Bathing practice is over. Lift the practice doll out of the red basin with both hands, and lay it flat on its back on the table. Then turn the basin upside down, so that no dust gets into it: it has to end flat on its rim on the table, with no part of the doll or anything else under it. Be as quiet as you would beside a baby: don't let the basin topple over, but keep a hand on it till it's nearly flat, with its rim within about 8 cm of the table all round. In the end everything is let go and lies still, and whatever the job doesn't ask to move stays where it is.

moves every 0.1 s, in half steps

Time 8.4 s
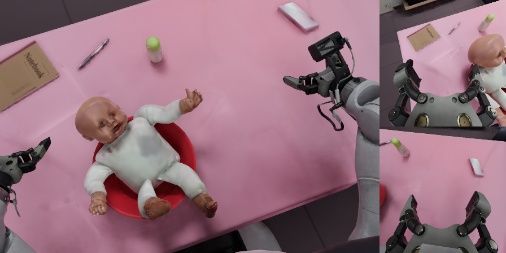C577 R567683334458560568586502551121e596674217 L400675285495558581600502504121e449672178

R487502495501496506500 L503506486503498505500
R474506488501494513500 L505512472506496510500
R445516472500488527493 L513532439512498519494
R419522460497482536493 L517544412518498529494
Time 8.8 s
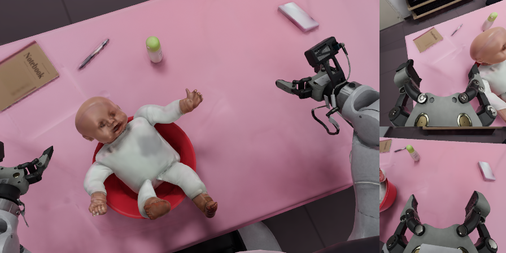C577 R559684331445552565581513558117e594675215 L401677278487549586599514506117e457671167

R407528453494478542490 L524560391517504531490
R399526449494478544494 L532560386517510531493e555432342
R395528448488480542491 L540562384520516528490e529418348
R390526444485478544493 L556566386522524526494e517414372
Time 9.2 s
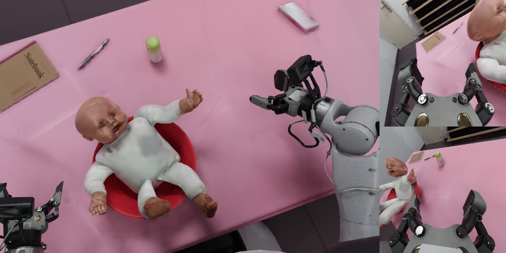C577 R538688320422534552562539568106e588676210 L407685259485530594594534504105e469660141

R388524446483478543490 L575564395526524521490e517424405
R387524448479480542493 L591562403531524516493e514438433
R388518452476482539490 L610554428534516504490
R392516455476484538493 L615546452534506496494
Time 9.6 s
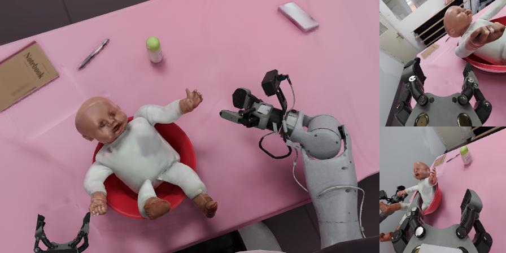C577 R516692310408515537537564567094e581677209 L425693243495503600590544503094e473650130

R412512464480488530493 L606528480531498491494
R428508472482492522500e485502504 L592522494524494487500
R454502485488494516500e497500505 L564510501516494492500
R472504487494496509500 L540506504512496495500
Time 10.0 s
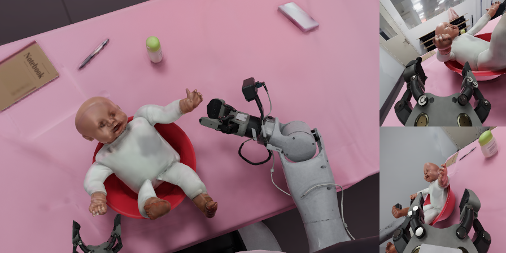C577 R503693305405504530523576561090e577677209 L441697241492488599592537513090e481650133

R489502495 L517502504507498498500
R494500499 L507502504e493500496
Le491498494
hold
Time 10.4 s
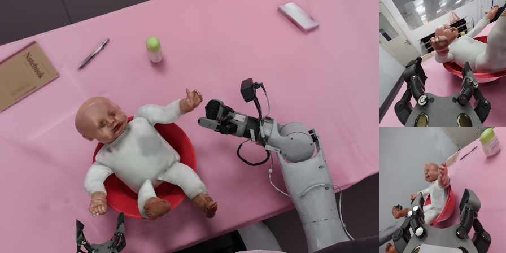C577 R503694305405504530522576561090e576677209 L442697241491486599592536514090e481651133

hold
hold
R481500502 L498496516498500500500
R465500502500502498500 L494492534496500501500
R445498507500502498492 L493486554498500501491
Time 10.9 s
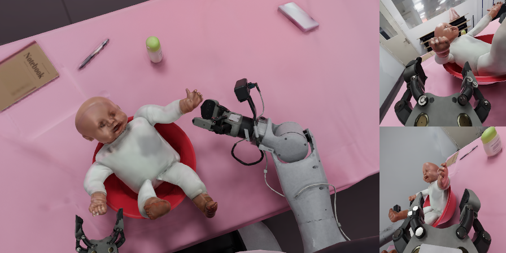C577 R498694306405505531524576561088e574677210 L441697245490489599592537513088e481651134

R433498513500502498492 L494484566500500502491
R439498516500500500488 L497486563500502500488e479524518
R451496515500500502492 L497488553502502500492e478520515
R469498511500500502460 L498490534502500500460
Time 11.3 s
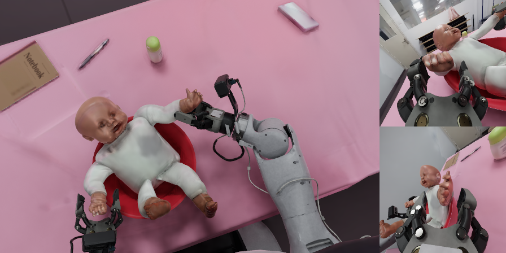C577 R488694308405506532525575561076e568677213 L441695256491489599592537512075e478655137

R480498505500500502460e501500513 L499494522502500500460
R491500504500500500460e506502508 L498496510500500500460
R498502500500498498460 L501500504500502500460
R500502498500500500463 L501500502500500500460
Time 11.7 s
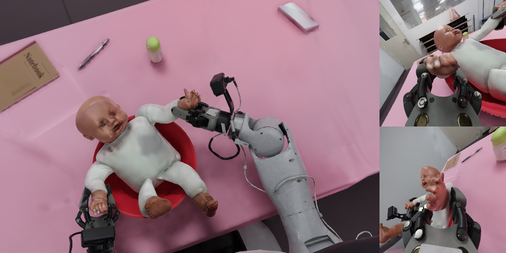C577 R485694309405505532524575561035e567677215 L440694258491489599592537513039e478656139

R500502498500500500465 L501500502500500500461
R500502500498500500466 L501500502500500500462
R500502500498500500466 L501500502500500500462
R501496502 L501494502
R502488507496500499490 L503486505499500498490
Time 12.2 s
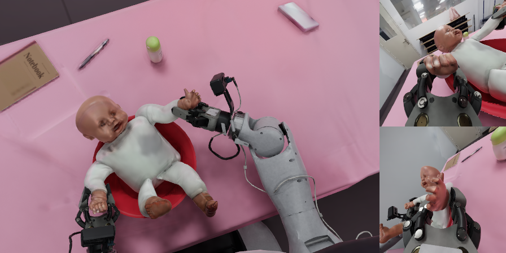C577 R485694309405505532524576560034e567677215 L440694258490489599592537513039e478656139

R506472516490498500490 L506466510498502493490
R508456525487496501490 L507450512497502489490
R513438530485498503490 L508430518497502487490
R519432533481500502490 L509420523497504485490e499482479
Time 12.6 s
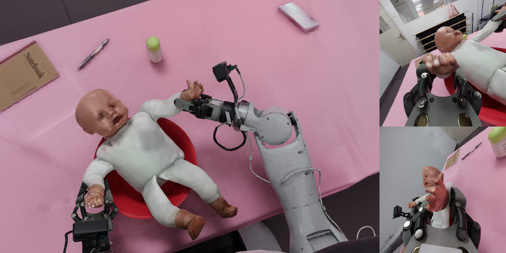C577 R488687313405511529525584549034e568677218 L441685262491496599595530510038e480653136

R529436526480506505490 L508422525499510485490e481492483
R539444518478510507490 L509428523501516486490
R546452507477514509490 L506434524501520486490
R547454503477516511490 L502436525501520486490
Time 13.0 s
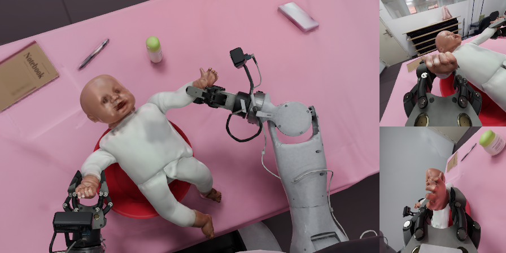C577 R496678316407514534525592531034e568677218 L442673266502499600598518499038e476654135

R541462500479514509490 L501442523501516488490
R535466500484512508490 L501450521502514490490
R523476499490508506490 L499462514504510493490
R515482499495506505490 L498472508503506497490
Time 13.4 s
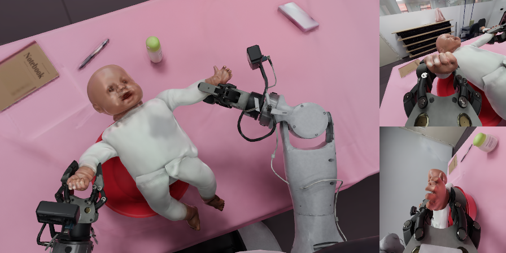C577 R502674316409514539523595519034e567677214 L443666270510499599599511490038e473657137

R506488499 L499480504
R502490500 L500484502
R500492502 L498488501
R500492502 L498490501
R501492502 L498490500
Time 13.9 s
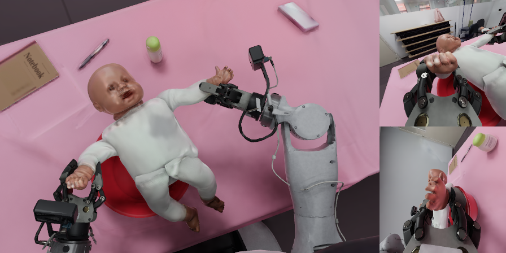C577 R503673316409514539522596518034e567677213 L443665270511499599599511489038e472657137

R501494502 L500490500
L500494500
hold
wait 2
R514500501500502500490 L510500509500502500490
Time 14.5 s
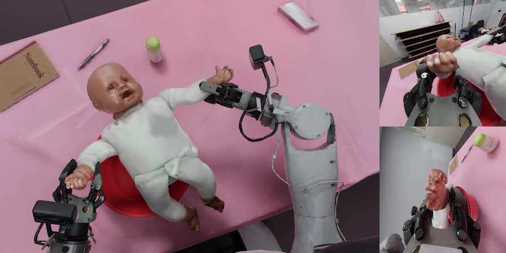C577 R503673316409513540522596518034e567677213 L443664270511498599599511489038e472658138

R526500504500506500490 L520500517498504501490
R557502510500512500490 L543502541493512502490
R582502512500516500490 L562500558491518504490
R605500515500522498490 L583496576490524506490
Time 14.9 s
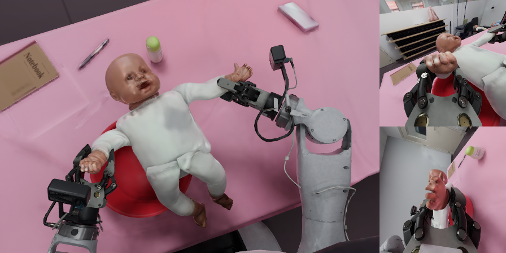C577 R516672318413513548523596516034e570677210 L452664279520503598597512480038e470662145

R619502517500524498490 L593498584490526506490
R623502518502526499490 L598498588490526506490
R619506517502526499490 L598502588490526506490
R614512515500526498490 L598506588492526506490e465530601
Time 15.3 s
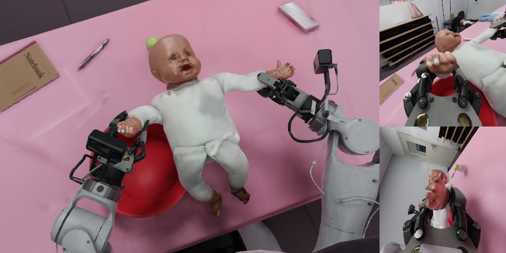C577 R540673322424513564527595513034e574676206 L471665296537512592591513461038e465670163

R610518514500526498490 L598510588492526508490e462522604
R606520513502524499490 L597516585492526508490
R604522513500524500490 L597516583492526508490
R600534514500522498490 L596528579492524508490
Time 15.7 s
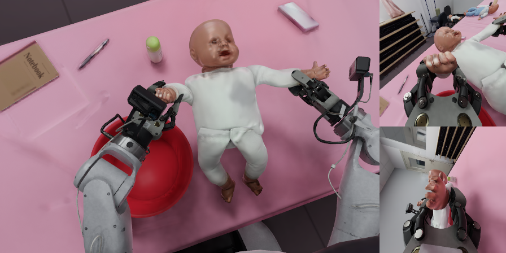C577 R562677325436512576529595509034e576676204 L490668313552519583582515445038e461672184

R595542515502520499490 L593536576492522508490e484490601
R577560521500516498490 L578554570492518508490e482486590
R561570527499512498490 L564562567494514509490
R532578539498506500490 L536572564494506509490
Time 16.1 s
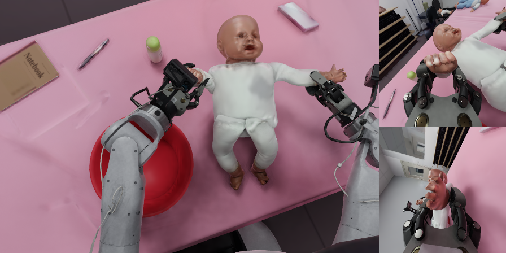C577 R576689330445512583531595507034e579676206 L505680327560526575574516435038e459670201

R511580548 L516576561494502509490
R497580547 L504578552492500508490
R496576542 L501574546494500509490
R498568533 L500568535496500507490
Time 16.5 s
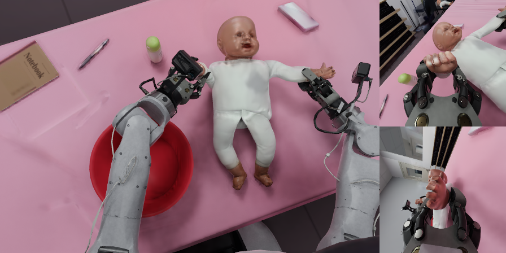C577 R576704339445512583531595507034e581677216 L506694337560531574573517434038e458665212

R498562524 L500564527497500505490
R499548514 L500552516
R500538508 L500540510
R501524504 L501528506
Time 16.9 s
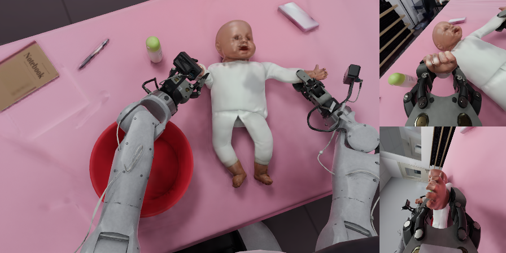C577 R576713342445512583531595506034e582677221 L506704340559533573573517434038e458662218

R500516502 L500518502
R500506502 L500510502
L500506502
L502504500
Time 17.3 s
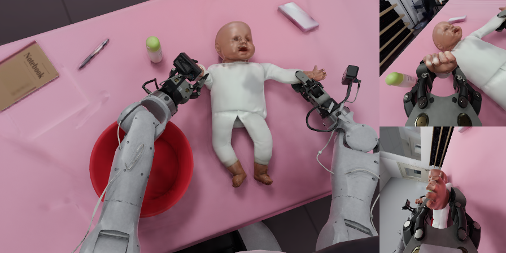C577 R576715342445512583531595506034e582677222 L506705340559533573573517434038e458662219

hold
hold
hold
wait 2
R500500498500500500540 L498500500500500500540
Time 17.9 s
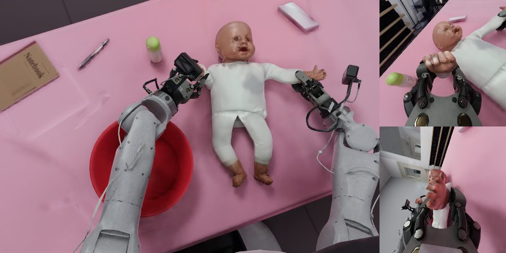C577 R576715342445512583531595507037e583677222 L506705340559533574573517434040e458662218

R503500497500500500540 L497498497500500500540
R506500491500500500540 L489492487500500500540
R508502485498500500540 L479494474498500500536
R520500468498500500538 L455486448497496495522
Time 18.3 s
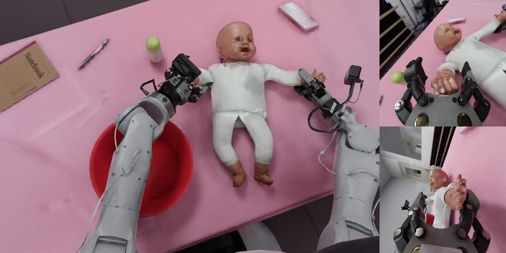C577 R577713341445511583531595507086e583677222 L505702339559533574573518434088e457663216

R528496451498500500525 L437474427498492491511
R535496443496500499518 L422476415496484481500
R535492443498500500510 L417482410494478472500
R531480448498500500506 L413488409491476469493
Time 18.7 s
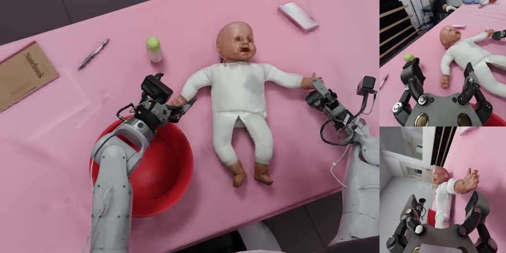C577 R584709331445511583531595508119e585676212 L489694322555525580582504443098e454671193

R528474451 L411490408487480468493
R523470458 L409490410482486471491
R519472463 L404490413478488472495e475496418
R512482474 L403490417476492473493e455490431
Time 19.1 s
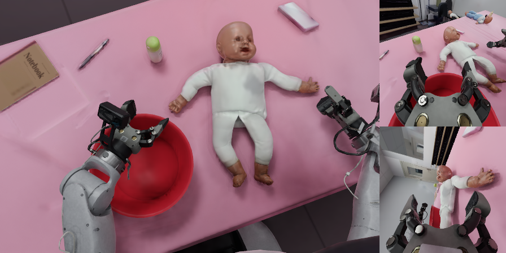C577 R588702324445511583531595508120e586676205 L471690304553523582585477452088e452672175

R509492482 L403496417472498479495
R505502489 L402496419467502482493
R502506492 L400496420465504483495
R501506494 L400502422460506486492
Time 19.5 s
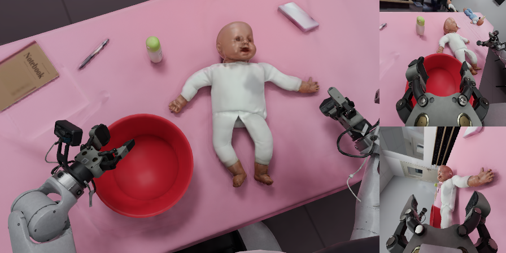C577 R589701323445511583531595508120e586676204 L453689288559533573578453459080e439668166

R501506494 L401510423457506490494
R499508494 L406520430456504495492
R499508494 L412528431453500499494
R501506496 L424540440454494503491
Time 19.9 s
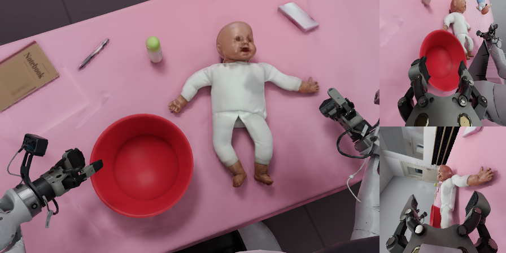C577 R589701323445512583531595507120e586675204 L435693273562553558575438476070e423660163

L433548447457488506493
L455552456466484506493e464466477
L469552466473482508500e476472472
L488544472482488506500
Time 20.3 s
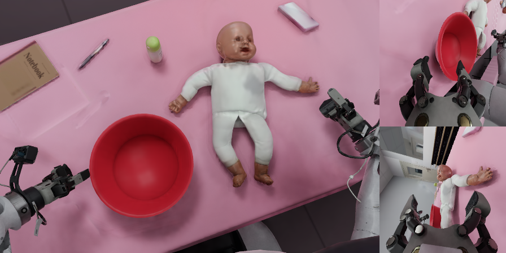C577 R589701322445512583531595507120e586675204 L427702267554567552579438498062e417655160

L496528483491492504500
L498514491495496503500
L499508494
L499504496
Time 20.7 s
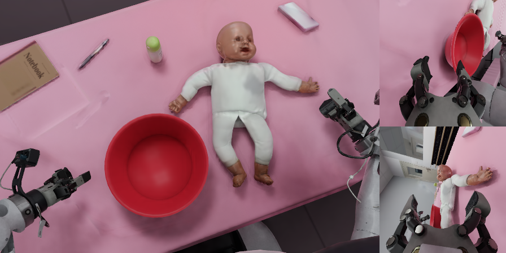C577 R589702322445512583531595507120e586675204 L426705265550570551580440503062e418655158

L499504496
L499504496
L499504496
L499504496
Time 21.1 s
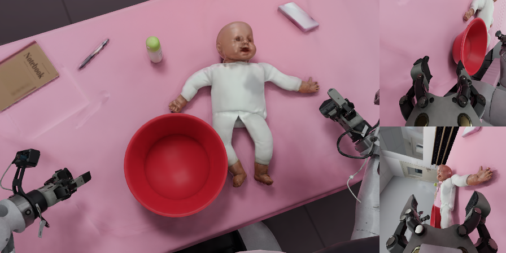C577 R589702322445512583531595507120e586675204 L426705265550570551580440503062e418655158

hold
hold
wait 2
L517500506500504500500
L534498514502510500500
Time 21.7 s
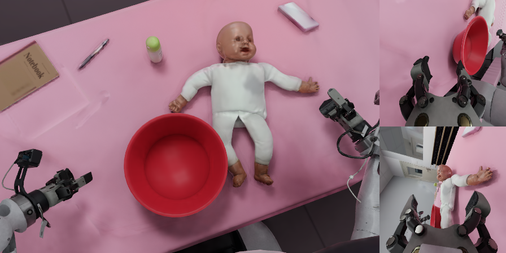C577 R589702322445512583531595507120e586675204 L427706265551570550580440503062e418655158

L562496525502518499500
L579494531502522499500
L584496535504524499494
L582496536504524499494e492508550
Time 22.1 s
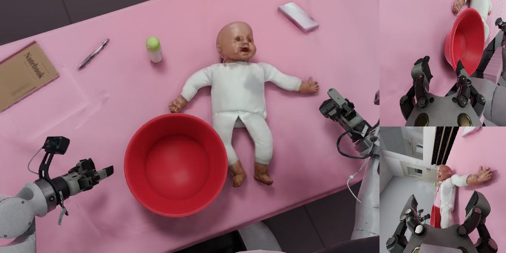C577 R589702322445512583531595507120e586675204 L443706271559569542579440489058e419658166

L568512533502516499494e496506542
L553524529500508500500
L545536525
L542536529
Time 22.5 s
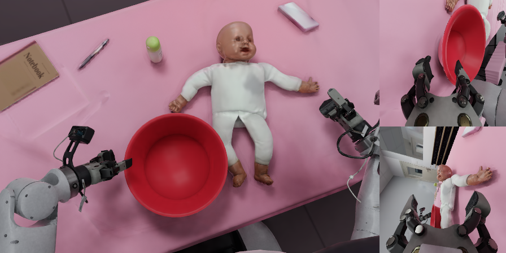C577 R589702322445512583531595507120e586675204 L453711276561569539579440484054e420660173

L536532523
L530526520
L521518515502500499460
L516510512502500499460
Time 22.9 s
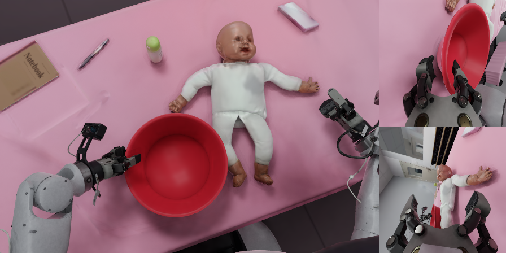C577 R589702322445512583531595507120e586675204 L458717279561569540578440484031e423662176

L507502506500500500460
L503498503500500500478
L501498502500500500489
L501498502500500500489
L501498502500500500489
L501496502
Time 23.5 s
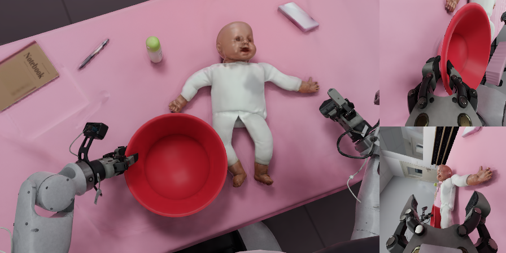C577 R589702322445512583531595507120e586675204 L459717280561569539578440484012e424663177

L501498502
hold
hold
L496488501501502504490
L488478497502504509490
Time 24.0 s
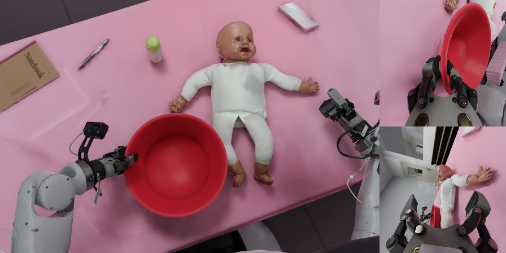C577 R589702322445512583531595507120e586675204 L458716279560570539579442483012e422662177

L472450495506508518490
L459428492508510527490
L442408492512514534490
L433400490513516538490
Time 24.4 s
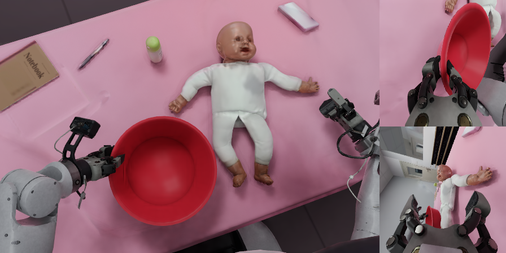C577 R589702322445512583531595507120e586675204 L450701277548579538587459473012e415656174

L418406488517516541490
L413414487518518544490e427422478
L407426486518518544490e428412472
L404432487518520544490
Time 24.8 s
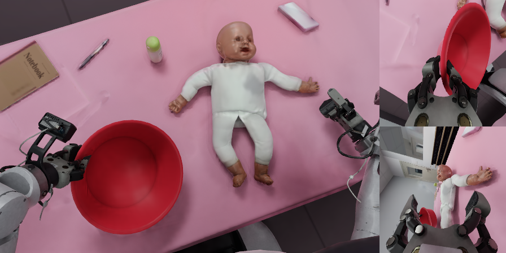C577 R589702322445512583531595507120e586675204 L434686275531585543591487460012e403643171

L408444490521518542490
L411448493523518543490
L421458493523518541490
L428464499523518541490
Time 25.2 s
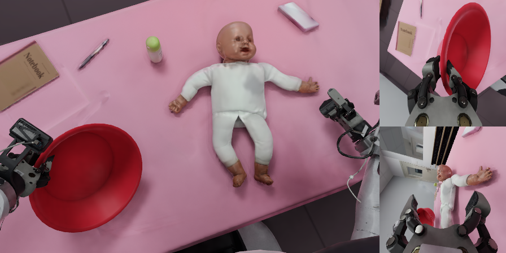C577 R589702322445512583531595507120e586675204 L415674274509582556581527447012e398631162

L440474502524518539490
L447474508526518537490
L460472511528516536490
L470468515529516534490
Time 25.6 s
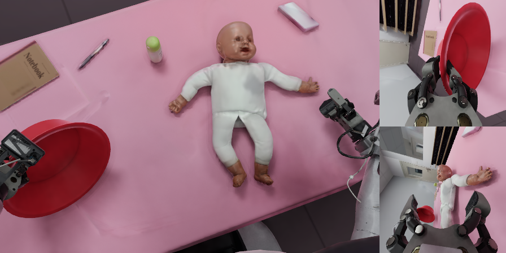C577 R589702322445512583531595507120e586675204 L404668277496570572561558446012e400631154

L483470520529518532490
L488474524531518532490
L500486527532518530490
L507496529532518528490
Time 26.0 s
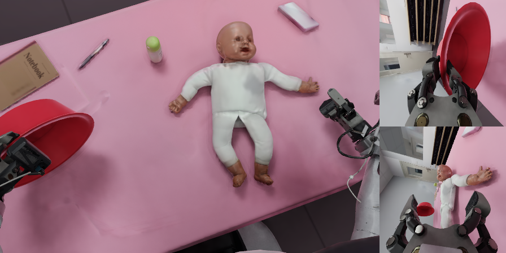C577 R589702322445512583531595507120e586675204 L402662282492551586540580456012e404633149

L516518527533518526490
L520532528533518526490
L525548525531518524490
L524552527533518525490
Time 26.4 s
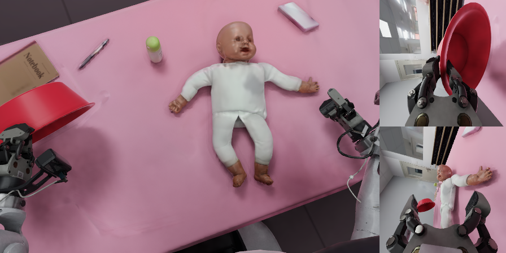C577 R589702322445512583531595507120e586675204 L407667290498522598514597479012e406637150

L520550521528514519490
L515544516521512513490
L510524511517508508490
L504516507509504506490
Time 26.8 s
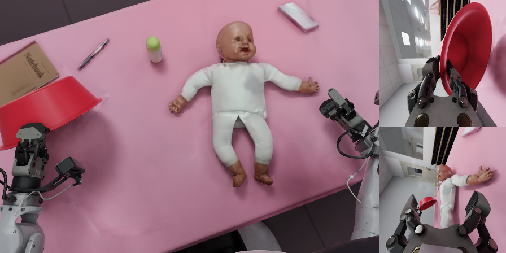C577 R589702322445512583531595507120e586675204 L410674292504507600504600492012e409644154

L501506504
hold
hold
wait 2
L503502495504500501490
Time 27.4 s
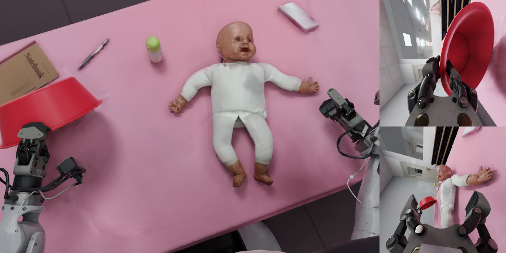C577 R589702322445512583531595507120e586675204 L410675293505507600503600493011e409644154

L505508489505500503490
L512522474507500504490
L517526463511500505490
L526538445504498501515
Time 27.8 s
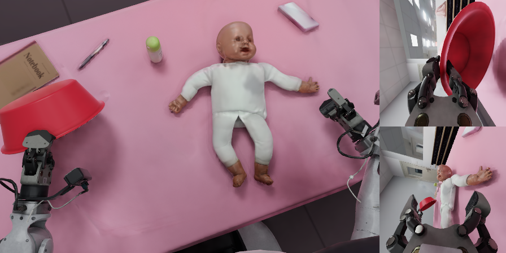C577 R589702322445512583531595507120e586675204 L412676289505498600499600502011e411646152

L533546434494498499515
L540552429487498495540
L539556431482498491531
L537566439480498491540
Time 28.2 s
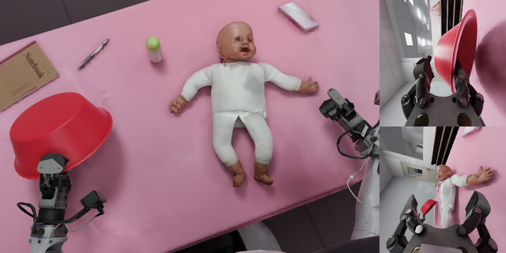C577 R589702322445512583531595507120e586675204 L420686274503506600503600494056e414642143

L533574448478498490534e519496474
L528586461482498491540e526514486
L521588472485498492537
L512582482491498496529
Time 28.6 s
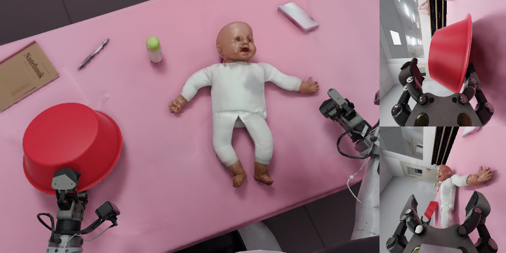C577 R589702322445512583531595507120e586675204 L425701267502517598508598483105e418643141

L509570488496500499514
L505558489498500500505
L502550492
L505536489
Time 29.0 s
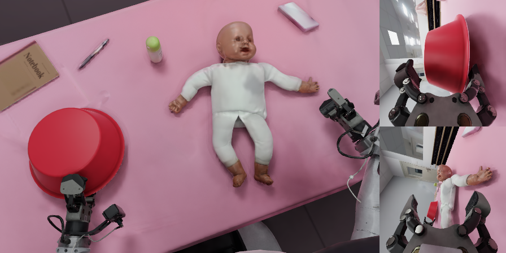C577 R589702322445512583531595507120e586675204 L426714265502518598509598482119e422649143

L508526485
L512516474
L516510467
L518506461
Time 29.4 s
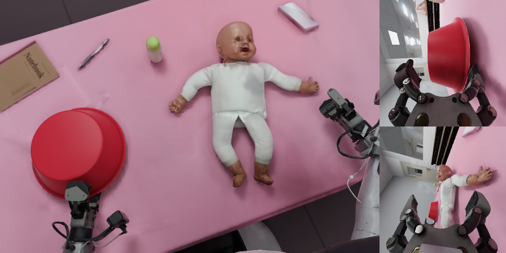C577 R589702322445512583531595507120e586675204 L428716261502518598509598482119e424649141

L517504463
L518502459
L519498455
L516480459
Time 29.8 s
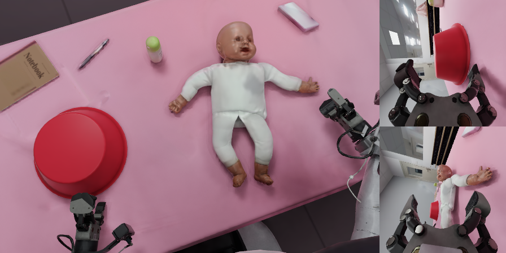C577 R589702322445512583531595507120e586675204 L432714253503518598509598482119e424645137

L513462462
L508462475
L506474485
L500488492
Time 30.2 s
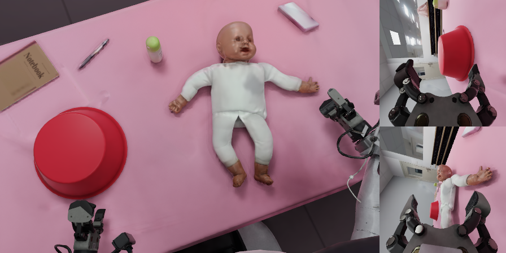C577 R589702322445512583531595507120e586675204 L434708249503518598509598482119e422639133

L499498494
L499504496
L499504498
L499504498
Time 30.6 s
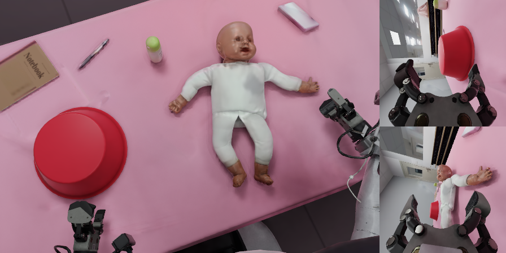C577 R589702322445512583531595507120e586675204 L434707249503518598509598482119e422638132

L499504498
L499504498
hold
hold
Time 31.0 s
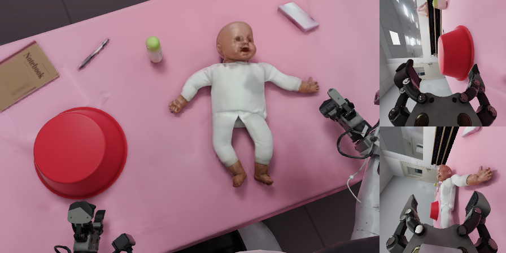C577 R589702322445512583531595507120e586675204 L434707249503518598509598481119e422638132

hold
hold
hold
hold
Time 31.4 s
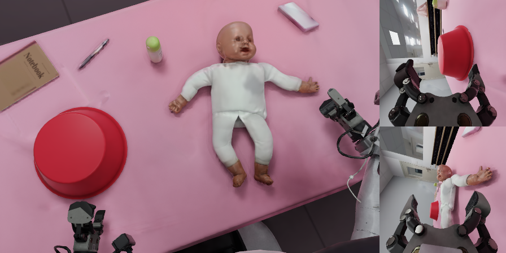C577 R589702322445512583531595507120e586675204 L434707249503519598509598481119e422638132

hold
hold
hold
hold
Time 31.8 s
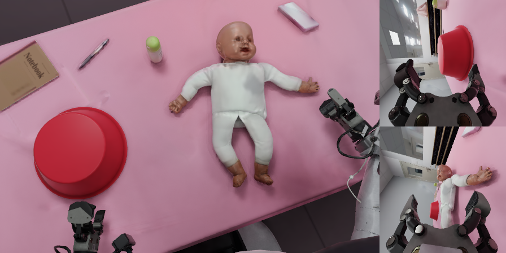C577 R589702322445512583531595507120e586675204 L434707249503519598509598481119e422638132

done
